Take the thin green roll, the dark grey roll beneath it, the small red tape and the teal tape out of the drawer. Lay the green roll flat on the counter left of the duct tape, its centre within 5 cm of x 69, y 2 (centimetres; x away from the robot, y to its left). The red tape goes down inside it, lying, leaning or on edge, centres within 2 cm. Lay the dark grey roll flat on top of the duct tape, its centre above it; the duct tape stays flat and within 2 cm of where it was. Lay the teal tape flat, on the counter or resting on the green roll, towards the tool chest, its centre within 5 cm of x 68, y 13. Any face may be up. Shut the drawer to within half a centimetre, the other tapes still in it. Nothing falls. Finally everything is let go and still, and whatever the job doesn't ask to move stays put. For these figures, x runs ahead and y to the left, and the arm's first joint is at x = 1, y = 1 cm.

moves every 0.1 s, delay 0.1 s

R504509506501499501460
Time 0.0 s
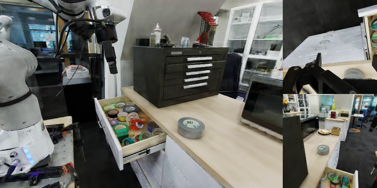C521 R474533373519596479487523596087e351454341

R508518512502498503460
R513528520503497504460
R516536526505496505460
R518540530505496506470
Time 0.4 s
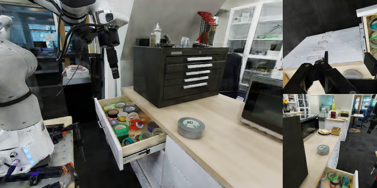C521 R476538376518597481486522597060e355451342

R518542532505496507480
R518540532505496507490
R520539533506496507500
R521538533506495507500
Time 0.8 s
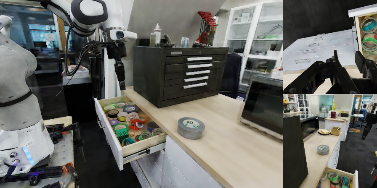C521 R480550383513598485481517597035e368444346

R522536533506495507500
R522537533506495507500
R523538533506495507500
R523538532506495507500
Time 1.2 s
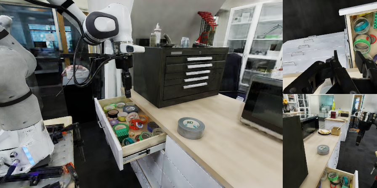C521 R484561391508599490476511597035e384440351

R523538532506496507500
R523539532506496507500
R523538532506496506500
R524539532506495506500
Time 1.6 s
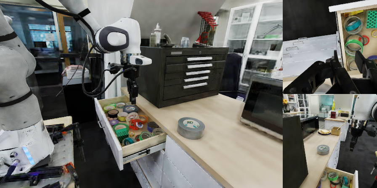C521 R489572398502600495472505596035e401439357

R524540532506495506500
R524539531505495506500
R525540531505496506500
R525540531505496506500
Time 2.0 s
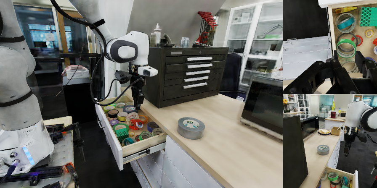C521 R494583406496600500468499595035e417442363

R525540531506496505500
R525540532506495505500
R524541533506495505500
R524540533506495505500
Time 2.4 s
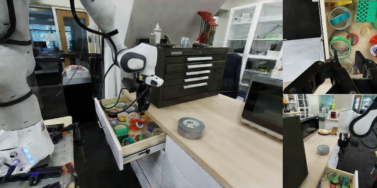C521 R499594413490599504465493593035e431448368

R523541532506496505500
R522542531506496506500
R521542529506496505500
R518545527506497505500
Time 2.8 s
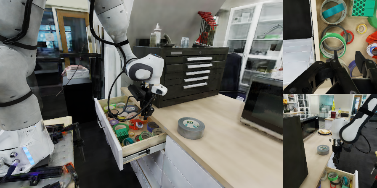C521 R503606421484598508462487591035e444457373

R515546524505497504500
R513544522505498503500
R511534518504498502500
R508528515503499501500
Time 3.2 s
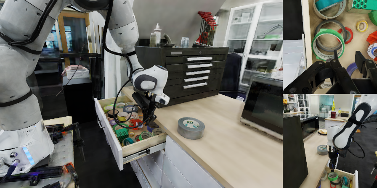C521 R506619426479597510460482590035e453467376

R507523512
R505520510
R504518509
R504515508
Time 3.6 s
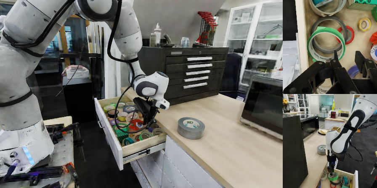C521 R506626429478597511460481590035e458473378

R504513508
R504511507
R504510507
R504510506
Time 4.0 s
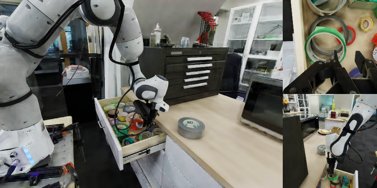C521 R506630430478597512460480590035e460476379

R504509506
R504507506
R504504505
R504502505
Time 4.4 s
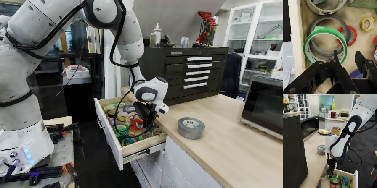C521 R505633430478597512460480590035e461478379

R504500504
R504500504
R504500504
R503500503
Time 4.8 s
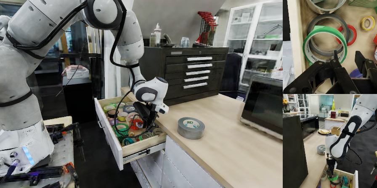C521 R506633431478597512460480589035e461479380

R502501502
hold
hold
hold
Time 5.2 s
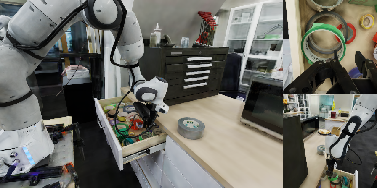C521 R506633432479597512459480589035e461479380

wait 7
R498506501499501501500
R496512502497501501500
R494518503497501502500
R493522504497501502500
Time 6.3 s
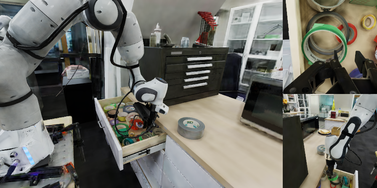C521 R506634431479597511459480589035e461480381

R494522504497502502500
R496520503498502501500
R499514502
R501509501
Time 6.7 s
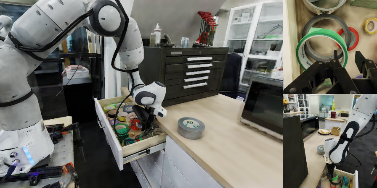C521 R504640432477597510459481589035e462484384

R502504500499502500465
R502502500499502500465
R501501500499502500467
R501501500499502500478
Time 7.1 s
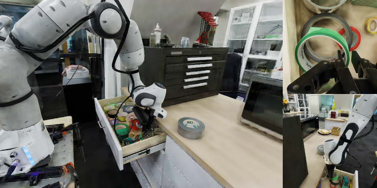C521 R504642432477597510459481589017e463485384

R500501500499502500488
R500501500499501500490
R497501499499500500490
R494501498500500500490
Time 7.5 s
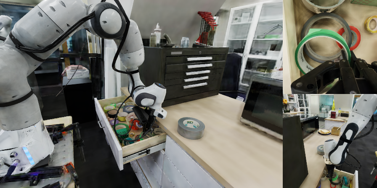C521 R504642433477597510461482590009e463485384

R492490497500500499490
R490480497
R490459497497500495490
R491438497496500490490
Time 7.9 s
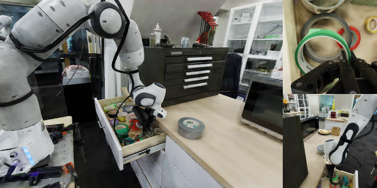C521 R504641433478597509461482590009e462484384

R494420496494500486490
R494409494492500484490
R492428491494501488490
R501441491495501490490
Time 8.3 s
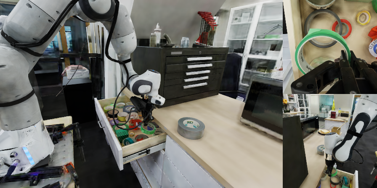C521 R506623435491599504459492591009e452472386

R511454491496501492490
R525469492496500495490
R532479496497500498490
R537488500
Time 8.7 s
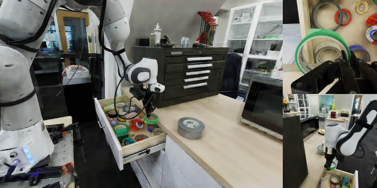C521 R511610435501600502460499592009e444463386

R541496504
R545503507
R547507507499499502490
R546509507499498503490
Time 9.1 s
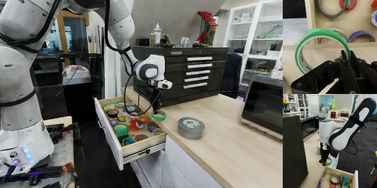C521 R523607437502600501462500592009e447466386

R535508504499497503490
R530507503499497503490
R525505503499497503490
R522503503499497502490
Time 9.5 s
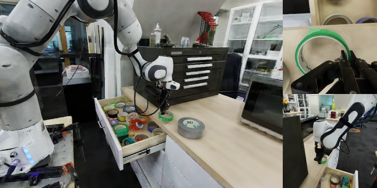C521 R534609440502600501462500593009e452473388

R520502502499497502490
R516502500499497502490
R514502498499497503490
R512502497499497503490
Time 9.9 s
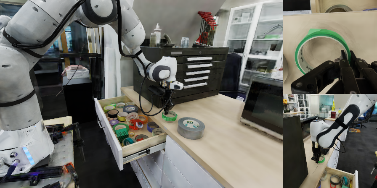C521 R539609442502600500462501593009e455477389

R511501497499497503490
R511501497500497503490
R510501497500497503490
R507501496500497502490
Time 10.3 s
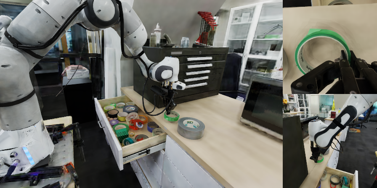C521 R542610442502600500462501592009e456479389

R503501496500497503490
R500500496500497503490
R499500496500497503490
R499499496500497503490
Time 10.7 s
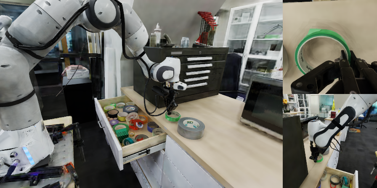C521 R544610442502600500462501592009e457481389

R499499496500497503490
R499499497500498502490
hold
hold
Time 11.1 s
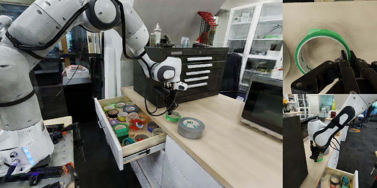C521 R544610441501600500460501592009e457481389

hold
hold
hold
hold
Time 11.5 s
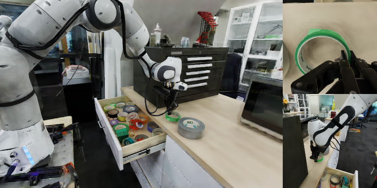C521 R544610441500600500459500591009e458481389

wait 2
R502505499
R504510498
R504513498
R505514499
R504511500
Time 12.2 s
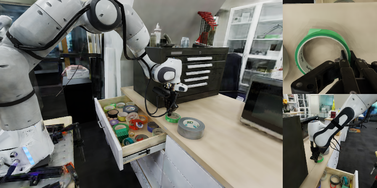C521 R544612441499600500460500592009e458482389

R504507502
R503507501500500499519
R503507501500500499519
R503507501500500499519
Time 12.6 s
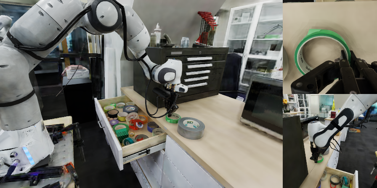C521 R544613441499600500460500592014e459483389

R503506501500500499510
R500493500
R496482498
R485475495501499499506
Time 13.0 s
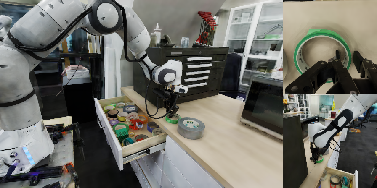C521 R544614441499600500460500592029e459483389

R473468491502499499506
R459473486503499500505
R448479482503498500500
R442486479504498500500
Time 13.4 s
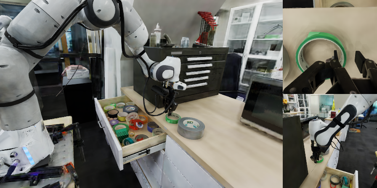C521 R540609440500600501459499591035e456478387

R439490478504498500500
R438492477505499501500
R438495477505499501500
R438498477505499500500
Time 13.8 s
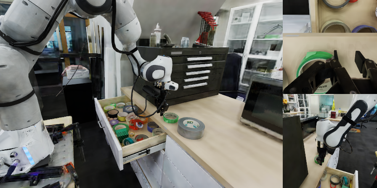C521 R527608437499600504457496590035e451469384

R441498478505499500500
R444503480505498499500
R448507482506498499500
R454516484505499499500
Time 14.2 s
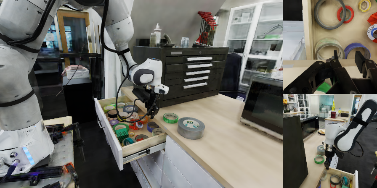C521 R512611433498600508455492589035e448464381

R459522485503500499500
R468530489
R475536493
R481539497
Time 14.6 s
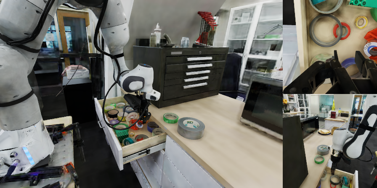C521 R501619430498599511454489588035e448464380

R488531498
R493527500
R497523502
R500519504
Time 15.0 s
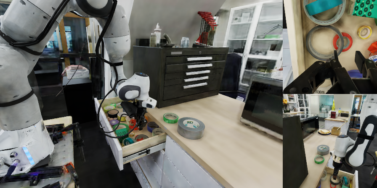C521 R497629429497599511454489588035e453470383

R501518504
R501515503
R501513502
R501511501
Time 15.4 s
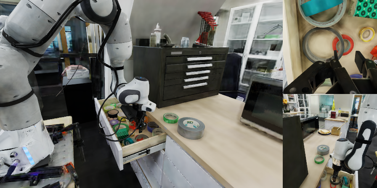C521 R496634430497599511455488588035e455474384

R501510501
R501509500
R501508500
R502506499
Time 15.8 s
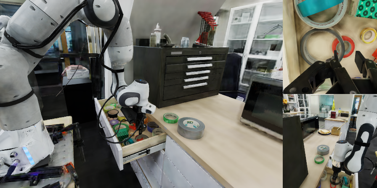C521 R496638431497599512455488588035e457477385

R502503499
R502501499
R502499498
R501499498
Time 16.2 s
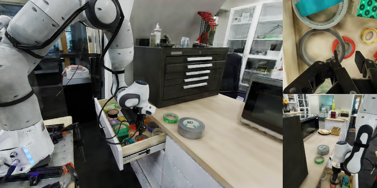C521 R496639431497599512455488588035e458478386

R500499497
R499499497
R498499497
R498499497
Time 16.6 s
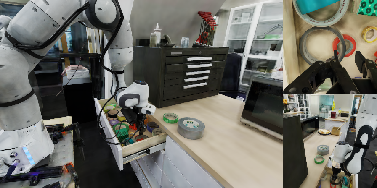C521 R497639431499599512454489588035e457478387

R498498498
R499498498
R500498499
R500498500
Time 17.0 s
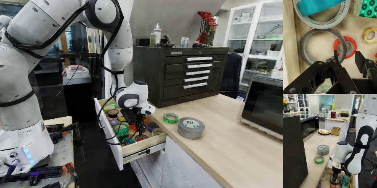C521 R497639431499599511455489588035e457478387

R500497500
R500504501501500503500
R500511502501500506500
R500518503501500507500
R500524505501500507500
R501527507501500506500
R500527508501500505500
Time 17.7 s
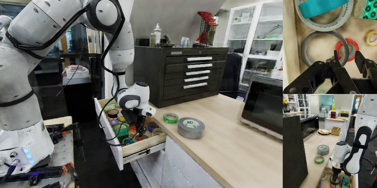C521 R496642430496599511455488588035e459480386

R500521508501500504500
R500515508501500503500
R501510507501500503465
R501508507501500503465
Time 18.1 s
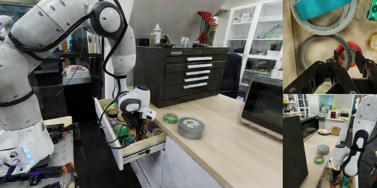C521 R496646430494599511455488588033e461484387

R501507506501500503468
R500507506501500503478
R500507505501500503488
R500507505501500503489
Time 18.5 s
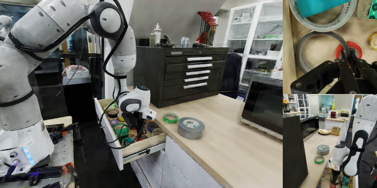C521 R496647431494599511455488588011e461485387

R498507505501500502489
R496507503501500502489
R495496502
R494486502
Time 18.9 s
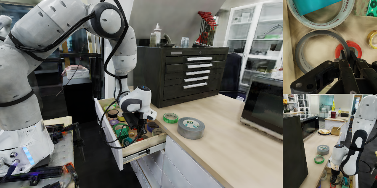C521 R497647431493599512456486589011e461485386

R494464501498499500490
R496443500496500498490
R498422497494500497490
R497408494493501496490
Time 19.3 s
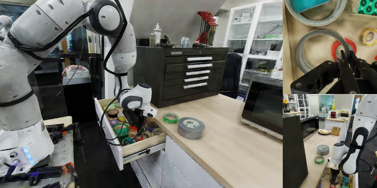C521 R497641434492599512455486588011e459481386

R494426491494501496490
R498426486493502496490
R503428482492502495490
R515430479491502495490
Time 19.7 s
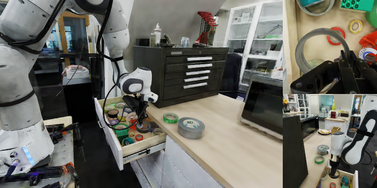C521 R498621435495600508453491588011e448466384

R524431479492502495490
R530443480494502496490
R534454481496502497490
R538469481497502498490
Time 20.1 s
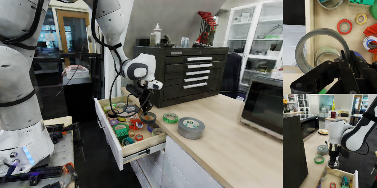C521 R506603430498600502453498588011e440457380

R542479482
R543485482
R547490483
R549496484
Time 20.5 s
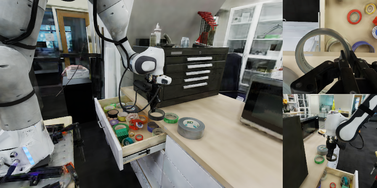C521 R517597426499600501455499589011e440457378

R548500485
R550502486
R551503486
R550502487
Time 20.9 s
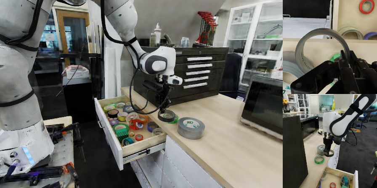C521 R530596421499600501455499589011e446461377

R551502487
R551501487
R548501488
R537501492
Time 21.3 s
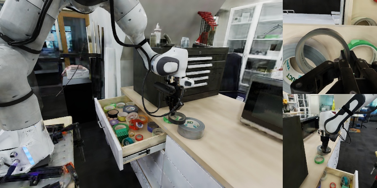C521 R544597417499600500455499589011e453466377

R532501493
R528500495
R526499495
R524498495
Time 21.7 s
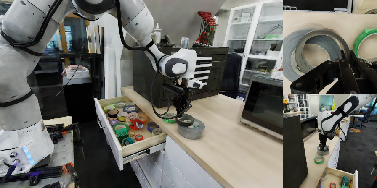C521 R552598415499600500455499589011e457472376

R521498495
R518498495
R516498495
R515497495
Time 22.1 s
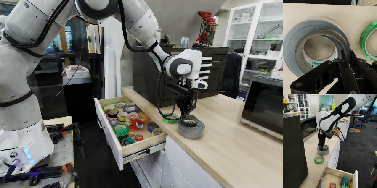C521 R557598413499600500454499589011e460475376

R514497495
R513497496
R510497496
R508497497
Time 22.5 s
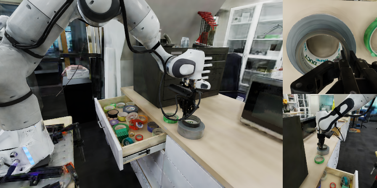C521 R560598413499600500454499589011e461477376

R506497498
R504497498
R504497497
R503497497
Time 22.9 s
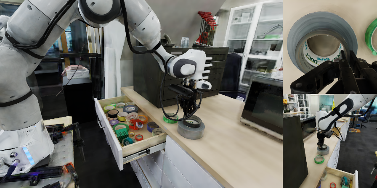C521 R561599413499600500454499589011e462477376

R503497498
R502497498
hold
hold
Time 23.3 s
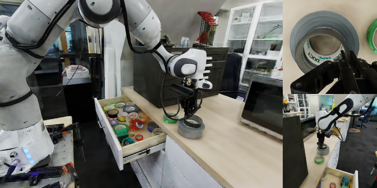C521 R562598412499600500455500589011e462477376

hold
hold
hold
hold
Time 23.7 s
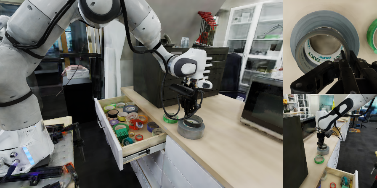C521 R562598412500600500455500589011e462478376

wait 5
R498505501
R496510501
R497510501
R497509501
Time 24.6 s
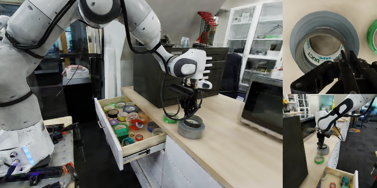C521 R561598412499600499454500589011e462478376

R499507501501501499518
R499507501501501499518
R499507501501501499518
R499506501501501499509
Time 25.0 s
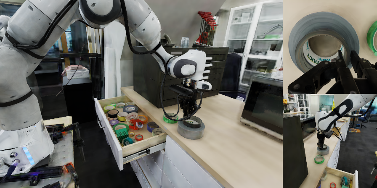C521 R561599412499600499454500589024e462478376

R496495500
R494484499
R481479503501502499540
R469475507501503499540
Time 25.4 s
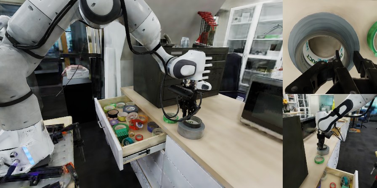C521 R561599412499600499454500589030e461477376

R457479512501504499540
R449485515500505499530
R445490515500506500521
R444493514500506500512
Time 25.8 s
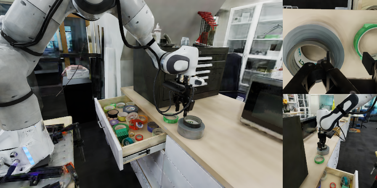C521 R552595416499600500457500590063e456470377

R445494512500506499500
R445493511501506499500
R447493511501505499500
R447492511501505499500
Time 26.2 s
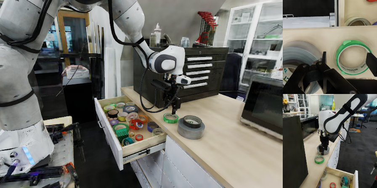C521 R537595421499600499461500592071e449464378

R447492512500506499500
R448492513500506498500
R448496513500506498500
R448499513501506498500
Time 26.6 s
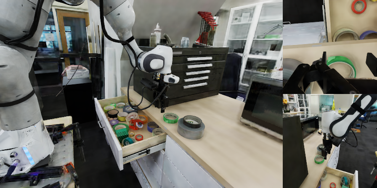C521 R523595426498600499465500594071e443459379

R450501512501506499500
R453507511501506499500
R456512510500507499500
R461520510500505498500
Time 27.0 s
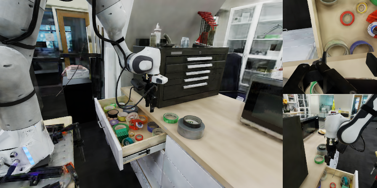C521 R510598430498600499470500595071e438456380

R466526509500504498500
R473533508
R479540507
R487546505
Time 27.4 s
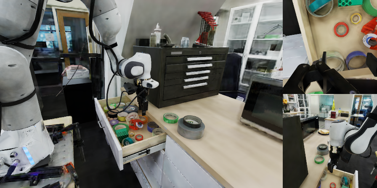C521 R499606433499600499473501596071e437457383

R493550505
R497550505
R500550506
R503550507
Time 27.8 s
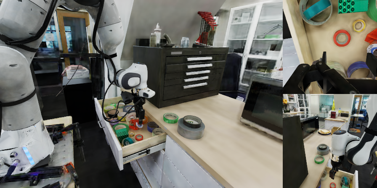C521 R496620432499600499474501596071e442464388

R504547508
R504536509
R505531509
R505526509
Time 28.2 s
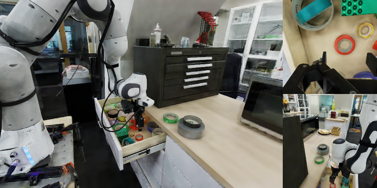C521 R495632432499600499474501596071e448472393

R504523508
R504521508
R503518507
R503515507
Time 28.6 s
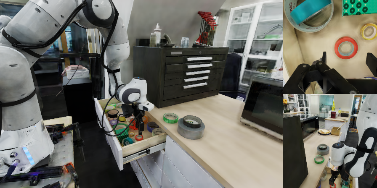C521 R496639432499600499473501596071e451477395

R503513507
R503512507
R503512507
R502512507
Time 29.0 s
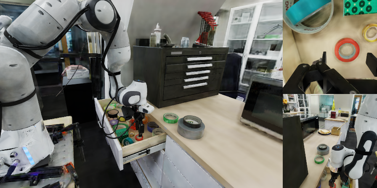C521 R496642432499600499473501596071e452480396

R502509506
R502506506
R502503506
R502502506
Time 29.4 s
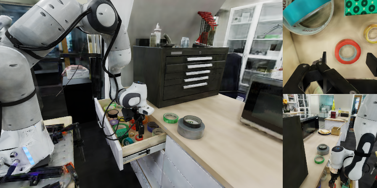C521 R496644432499600499473501596071e453482397

R502501506
R501501505
R500502504
R500501502
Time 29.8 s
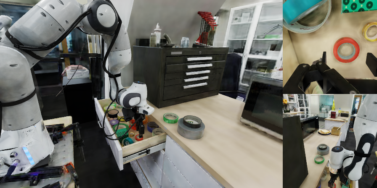C521 R497644434500600499474501597071e453483397

hold
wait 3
R500507501
R500514502
R500519503
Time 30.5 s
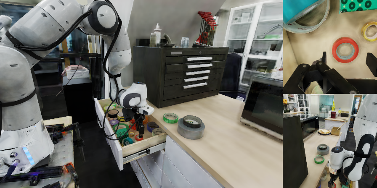C521 R497645434500600499474501597071e453484398

R501522502
R501522502
R502520501
R502514501
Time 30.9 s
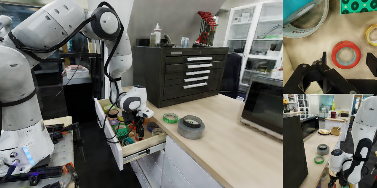C521 R496651434500600499474501597071e455488399

R502509501
R502504501
R502501501
R501500501500500500460
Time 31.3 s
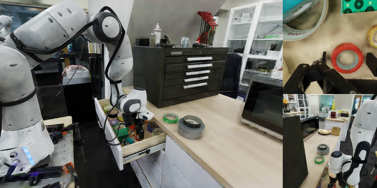C521 R497654435500600500474500597071e455491400

R500501500500500500460
R500501499500500500460
R499503495499500501460
R499504494499500501460
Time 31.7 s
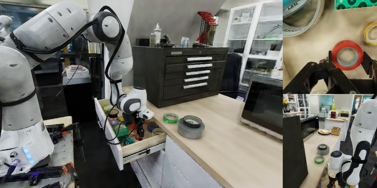C521 R497653436501600501474500597053e455490400

R499504494499500501460
R496504493499500501460
R493504492
R491494492
R489483491
R489461491499498501490
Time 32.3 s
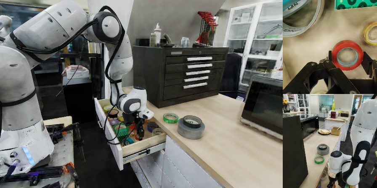C521 R497653436501600501474500597053e455489399

R491440493499496501490
R495418496500494500490
R496427496500495501490
R495420495500494501490
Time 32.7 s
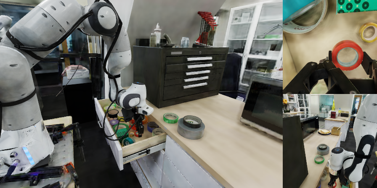C521 R496643435501600500472500596053e452482397

R500419494500493501490
R506414494500491501490
R517418494500491501490
R525426494500491501490
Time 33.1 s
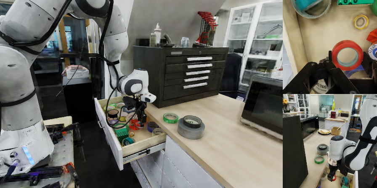C521 R500623435501600500468501595053e446468390

R530441494500492501490
R534456497500493502490
R538470500500493502490
R541479502501493502490
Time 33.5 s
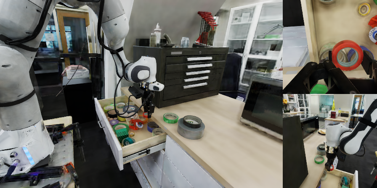C521 R510608432501600499463501593053e443461383

R543484504501494501490
R545491506501494501490
R546496507501494502490
R544498508501494502490
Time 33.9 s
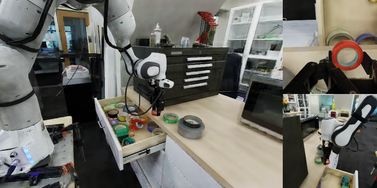C521 R523604431501600499460501592053e447464381

R534498509501495502490
R529498510501496501490
R524496510501496501490
R522495510501496501490
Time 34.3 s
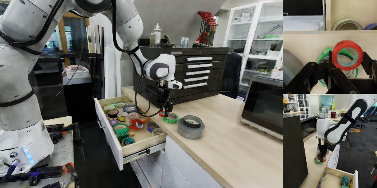C521 R534606430501600499459502591053e453469382

R520493508501496501490
R518493507501496501490
R515493506501496501490
R513493506501496501490
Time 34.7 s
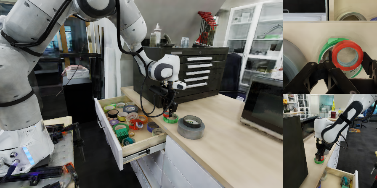C521 R540606431501600499458502591053e455472382

R511493507501496501490
R511492507501496502490
R510492507501496502490
R507492507502496501490
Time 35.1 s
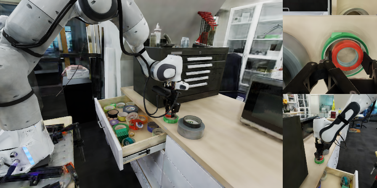C521 R543607431501600498458502591053e457475382

R504492507502496501490
R501491507502497501490
R500491508502497501490
R500490508502497501490
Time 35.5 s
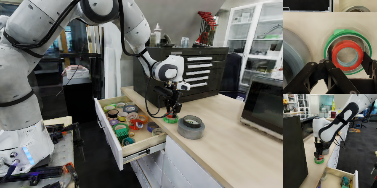C521 R544607431501600498457502590053e458476382

R500490508502497501490
R499491506501497501490
R499493503
R498496501
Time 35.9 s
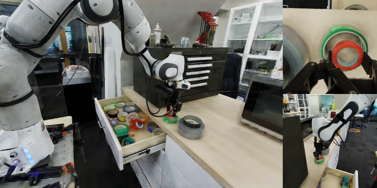C521 R545605432500600499455501589053e458476382

R498497500
R498498499
R498498499
R498498500
R498498500
R498499500
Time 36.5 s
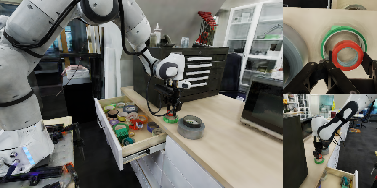C521 R545605433500600500454500589053e458476382

R498500500
R498500499
R498501499
R498500499
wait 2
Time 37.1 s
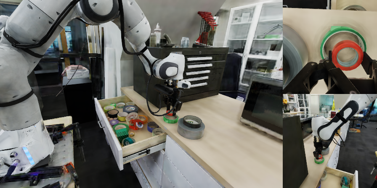C521 R544604433500600500454500589053e458475382

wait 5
R503506501
R505512500
R505516500
R506520501
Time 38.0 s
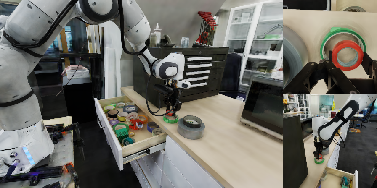C521 R544605432499600499454500589053e458475382

R507518501
R508515502
R510511502501500498514
R510509503501500498512
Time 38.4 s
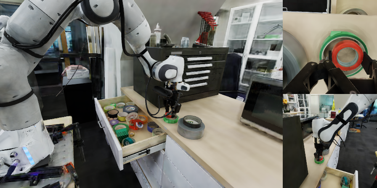C521 R543608432498600499454500589053e458476382

R510507502501500498512
R510507502501500499507
R505499501
R500490499
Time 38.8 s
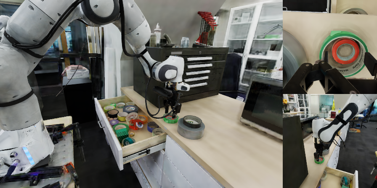C521 R543608432499600499454500589065e458476382

R489489496501508499476
R477489492500515499476
R464492487500521499478
R456494484499525499488
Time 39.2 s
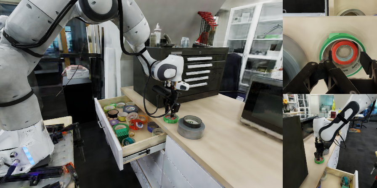C521 R541606431498600501461499592047e457474381

R452496482499527498500
R451497482499527498500
R451498482499527498500
R451500482499527499500
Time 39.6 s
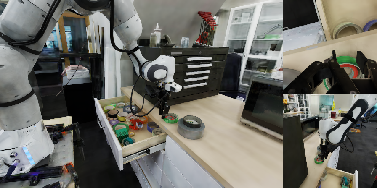C521 R528607427498600501484499599040e451467381

R453502482499526499500
R454504483499526498500
R456507483499525498500
R456509484499524498500
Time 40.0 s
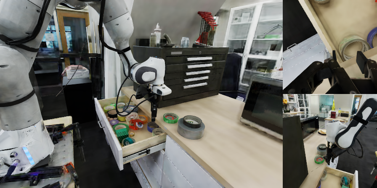C521 R515609423498600500509500600040e445462381

R457510485499524499500
R458510486500524499500
R459510487500524498500
R459511487500524498500
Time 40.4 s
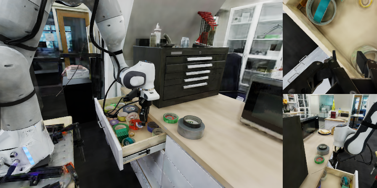C521 R502614418498600500531500595040e441459382

R459512487499524498500
R460512487499524498500
R472507492500517498500
R478510494500515499500
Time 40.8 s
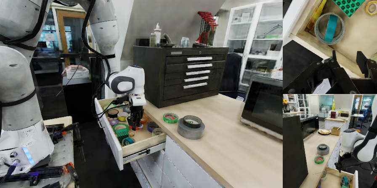C521 R490619414499600500552501586040e439459384

R484512496500514499500
R485514497500513499500
R489513501500510499500
R492516503500506499500
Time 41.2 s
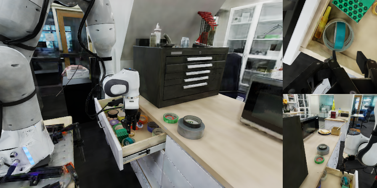C521 R485622411499600500562501579040e439459385

R496516505500504499500
R497517506501503499500
R498516506
R499516506
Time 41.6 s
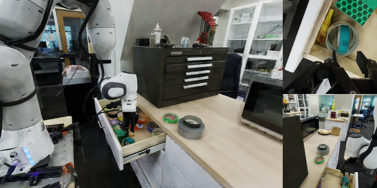C521 R483625410499600499564501577040e440461387

R500515505
R501514505
R502513506
R503511507
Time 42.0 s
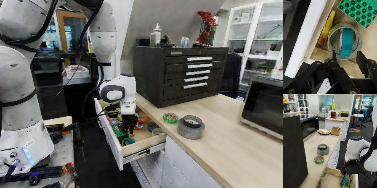C521 R482628410499600499564501577040e442463388

R504508507
R504506507
R504505507
R504505508
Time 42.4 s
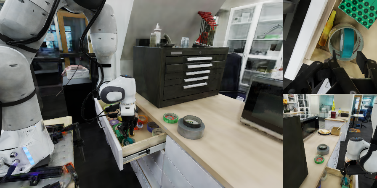C521 R482630410499600499564501577040e443464388

R504505508
R503505507
R502504504
R501503502
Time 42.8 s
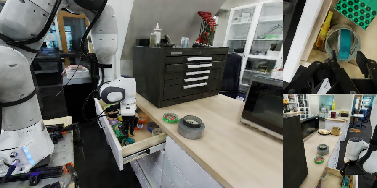C521 R482630411500600500565500576040e444465389

hold
hold
hold
R500498499
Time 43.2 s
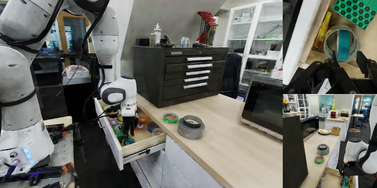C521 R483631412500600500566500575040e445466389

R500498499
R500498499
R500498500
R500498500
R500498500
R500498500
R500506500499502500500
R500514499499505500500
R500522499499506500500
R500530500500506500500
R500532500500505500500
R500532501500503500500
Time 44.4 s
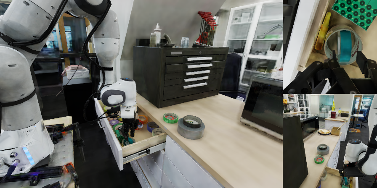C521 R482635411500600500569500572040e446469390

R501524501
R502517501
R502511501500501500460
R502507501500501500460
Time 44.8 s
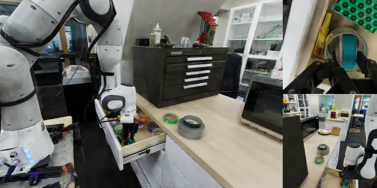C521 R482641411500600500570500572038e450474392

R501506501500501500462
R500505501500501500472
R500505500500501500479
R500505500500501500479
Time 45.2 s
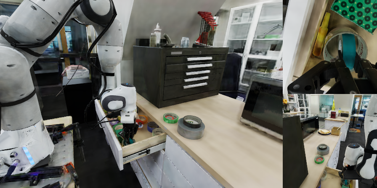C521 R483641411500600500570500571021e450474392

R497505499500501500479
R494505498
R492495498
R490485498
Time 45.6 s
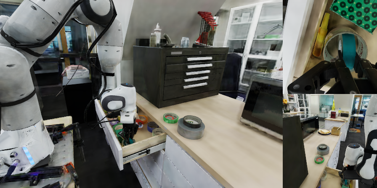C521 R483641411500600500571500570021e450474392

R490464499
R491443499
R498427505501500499490
R503419509502500498490
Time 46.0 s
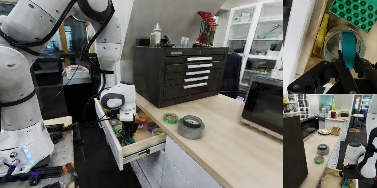C521 R483636412501600501571499571021e447470391

R509428514504501495490
R513440516506502494490
R515454516506503494490
R517462516506503494490
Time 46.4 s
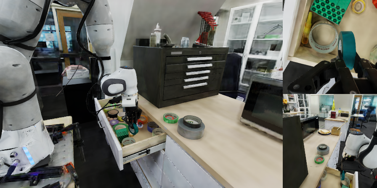C521 R489618419508599506571490570021e437458386

R520466518507503493490
R524466522508503492490
R527466524508503491490
R529466524508503491490
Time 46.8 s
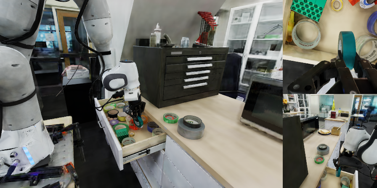C521 R496610425516598513572480566021e435455383

R530469525509503491490
R531471526509503491490
R534477527509503491490
R537482527508502491490
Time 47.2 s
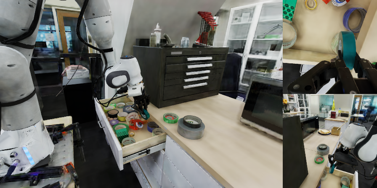C521 R506602432526594521571467562021e435455382

R537488528508502491490
R539495529508502491490
R539500529507502492490
R538502528507502492490
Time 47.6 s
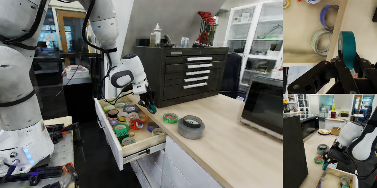C521 R516598440535590527569456557021e440458382

R529502522505501494490
R526502520505501495490
R522500518504501495490
R521498517504500495490
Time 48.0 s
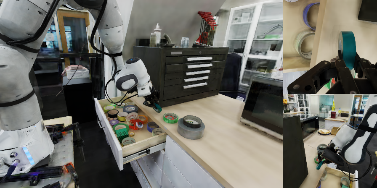C521 R525599446541586531568449553021e446464384

R518498516503500496490
R515498514503500497490
R513497512502500497490
R512496511502499497490
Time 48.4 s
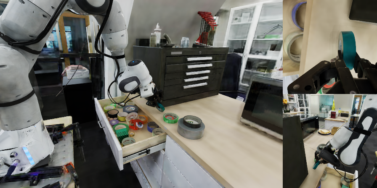C521 R530600449544584533567445550021e448467386

R511496510502499497490
R510496510502499497490
R509497509502499497490
R507497507
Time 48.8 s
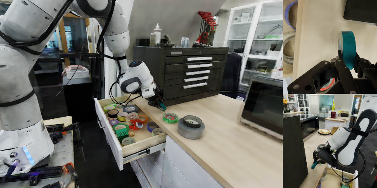C521 R532600451546582534566443549021e450469387

R504497505
R503496504
R502495504
R501494504
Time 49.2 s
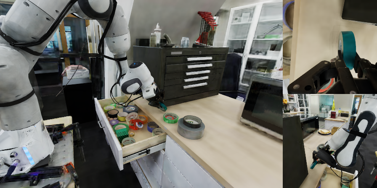C521 R533600452547581534565442549021e451470387

R501494504
R501495502
R500496501
R500497500
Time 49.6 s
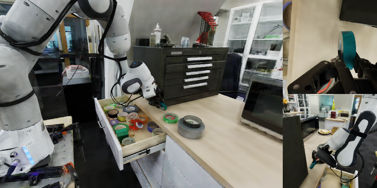C521 R534600453547581535564441549021e451471387

R499498499
R499498499
R499498499
R499498499
R499498499
R499499499
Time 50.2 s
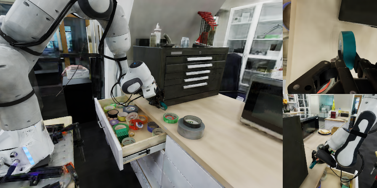C521 R534599453547581536564441549021e451470387

R499499499
R498500498
R498501498
R498501498
R499506499
R501510499
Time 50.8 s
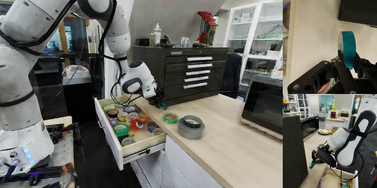C521 R534599453547581536564441549021e451470387

R503514500
R505518501
R505517501
R506514503
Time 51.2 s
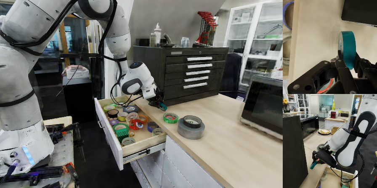C521 R533601452546581535565442549021e451471387

R507510504501500499540
R508507505501500499540
R506510506501500499540
R503515506501500499539
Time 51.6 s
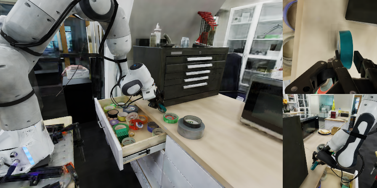C521 R533602452546582535565442550034e452472387

R499519504501500499529
R496521503501500499520
R491517498501500499511
R486512493
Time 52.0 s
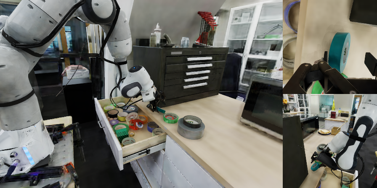C521 R532606452546581535564442550067e453474387

R477506490499497500500
R469501488498494500500
R460497490496490501500
R453494490494487501500
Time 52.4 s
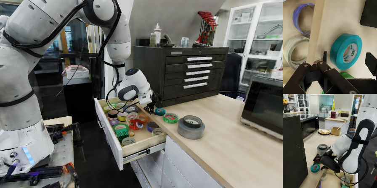C521 R527609450546581536563442552068e454474387

R449494489491483500500
R447495489490480500500
R446499488489478500500
R446501488489478500500
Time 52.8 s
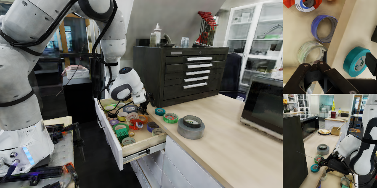C521 R513608449539584537554446564068e451470385

R446504488488478500500
R447504489488477500500
R447504490488477500460
R448504489488477500460
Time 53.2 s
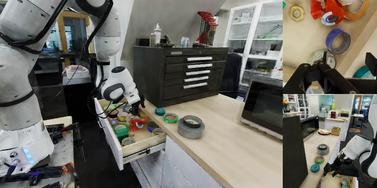C521 R498610447532587537539452579067e448466385

R449504488488477500460
R449504488487477500460
R451504488487477500460
R451504488487477500464
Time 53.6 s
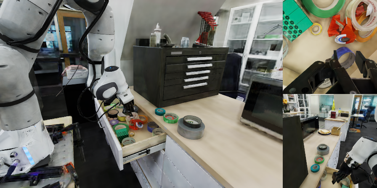C521 R483613445523591534522461589031e443463386

R452503488488477500474
R452503488488478499484
R453503487488478499493
R453504488488477499500
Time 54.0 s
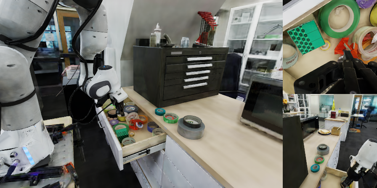C521 R468615444516594529502470595000e437460389

R453503488488477499500
R455503488488478499500
R455503488488478499500
R455504488488478499500
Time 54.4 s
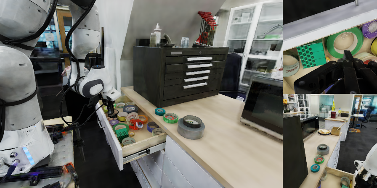C521 R453618441510597522481480596000e430459393

R458510489488477499500
R462515490488476500500
R473523492491482500500
R484528494494489499500
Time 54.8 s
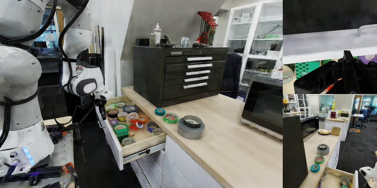C521 R439621439506599514461489591000e422458398

R493532495496494499500
R500527498498497498500
R504525501499498498500
R506523503499498498500
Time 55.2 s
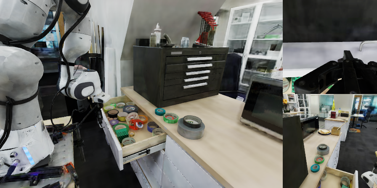C521 R434627437504599511456492590000e422462403

R507521504499498498500
R507519504500498498500
R507518503500498498500
R507517503500498498500
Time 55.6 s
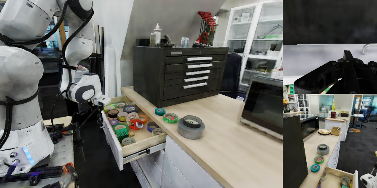C521 R435631438504599511456492590000e423466406

R507516502500498498500
R507516502500498498500
R507513502500498498500
R507510502500497498500
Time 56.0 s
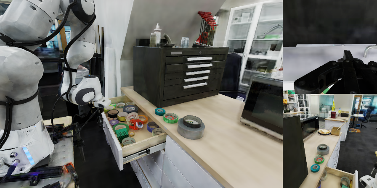C521 R435634438504599511456492590000e424469409

R507507502500497498500
R507506502500498498500
R507505501
R507505501
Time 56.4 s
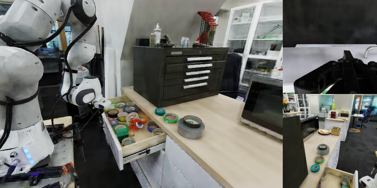C521 R435635438504599511456492589000e425471410

R506505500
R504504501
R501502501
hold
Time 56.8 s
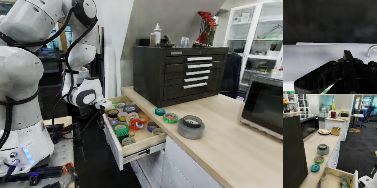C521 R437637438505599511455493589000e425472410

hold
R498499500
R498499500
hold
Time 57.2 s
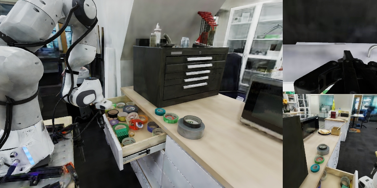C521 R437637438506599511455493589000e425472411

hold
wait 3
R506499502
R512499505
R518499509
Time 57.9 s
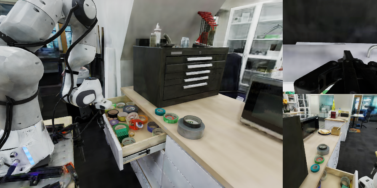C521 R437637438506599511455493589000e425472411

R521499511
R526500514500499499500
R534501517501499497500
R546501524503499494500
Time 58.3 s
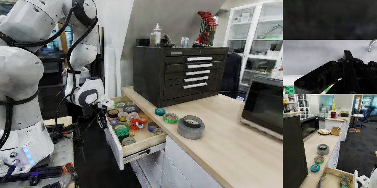C521 R440637440507599511455493589000e426472411

R556501528505499492500
R561502531506499491500
R563502532506500490500
R564502533507499489500
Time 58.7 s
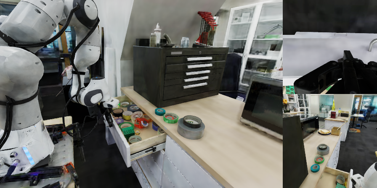C521 R451637445512598514455493589000e427474412

R561503532507499489500
R559504531507499489500
R557504530506499489500
R554505529506499490500
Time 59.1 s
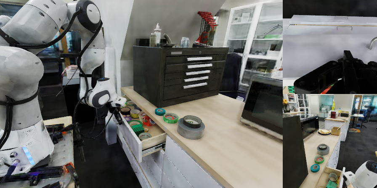C521 R466637453522596519455492589000e429479414

R554505529506499490500
R554505529506499489500
R554506529506499489500
R555506529505499490500
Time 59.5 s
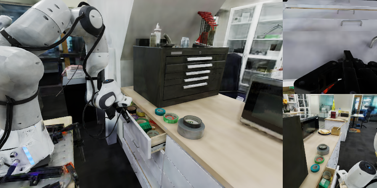C521 R479637459530592524454492589000e431484416

R555506530504499492500
R553505528504499493500
R543505523503499495500
R538505520502499497500
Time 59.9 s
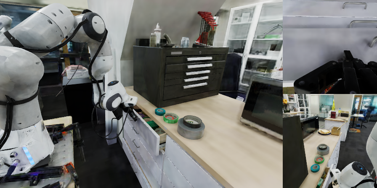C521 R491637466537589528454492588000e433490418

R533505517
R529506513
R526506511
R523506509
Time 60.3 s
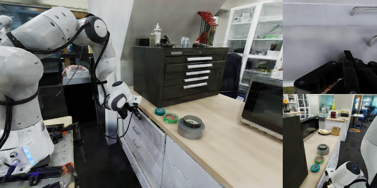C521 R499637471539587529454491588000e435493418

R520506508
R518506507
R517506507
R517506506
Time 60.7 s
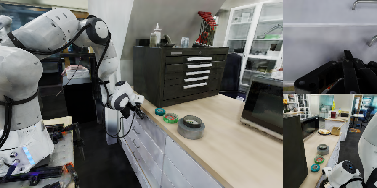C521 R503637473540587529454491588000e436494418

R517505506
R515505505
R513505503
R511505502
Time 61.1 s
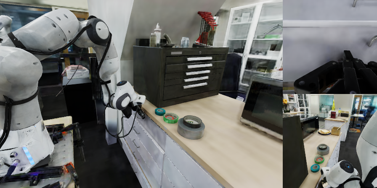C521 R505637474540587529454492588000e437495418

R509505501
R508505501
R508505501
R508504501
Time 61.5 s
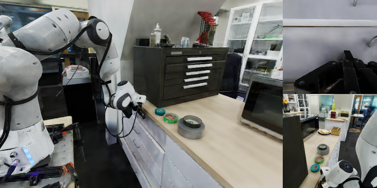C521 R505638474539587529453492588000e438496418

R507503501
R507501501
R507500502
R506499502
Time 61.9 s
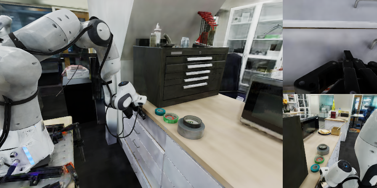C521 R506639474538588529453492588000e439496417

R506499502
R506499502
R506499502
R506499502
R506498502
R506498502
R496497497
R486496492
R475490486500500500540
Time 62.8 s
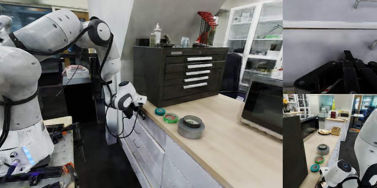C521 R506639474538588528453492588000e439496417

R463485480500500501540
R452469475497500505540
R445454472495500510540
R448448473495500511540
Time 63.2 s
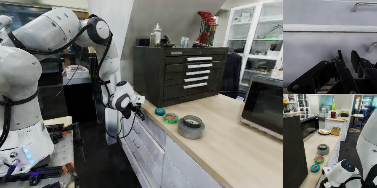C521 R502637471537588529452491587026e438492416

R451450473495500511540
R460464475495500509540
R467479477496500507539
R473491480497500505529
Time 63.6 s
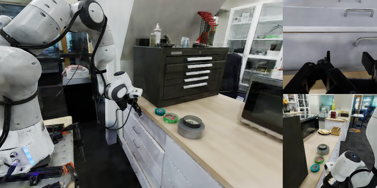C521 R495624469531591527453490588063e434479411

R476498483497499504520
R478500485497499503511
R480499487498499503500
R483498489498500503500
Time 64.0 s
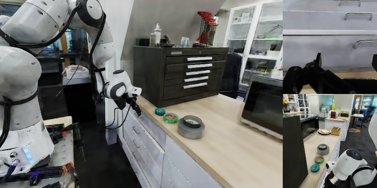C521 R492623467530592526453490588088e434476409

R487497491
R493497494
R497498497
hold
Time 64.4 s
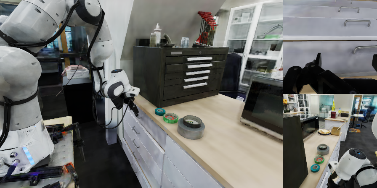C521 R488623465527593525453490588088e433474408

R501502501
R502503501
R502503502
R502502502
R502502502
R502502502
R502502502
R502502502
R502502502
R502503501
R501503501
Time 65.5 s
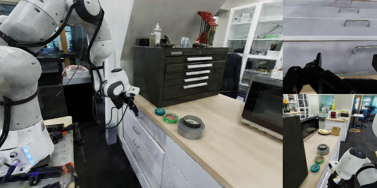C521 R488622464527593525453490588088e433473407

R501502500
hold
hold
hold
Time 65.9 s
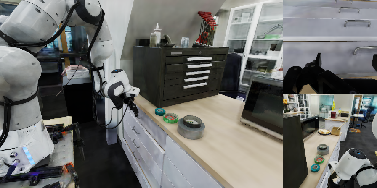C521 R488623465527593524453490588088e433474408

hold
hold
hold
hold
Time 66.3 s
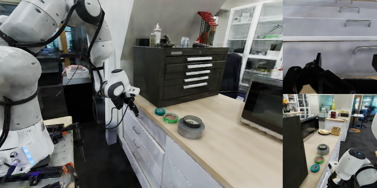C521 R488623464527593524454491588088e433474408

done
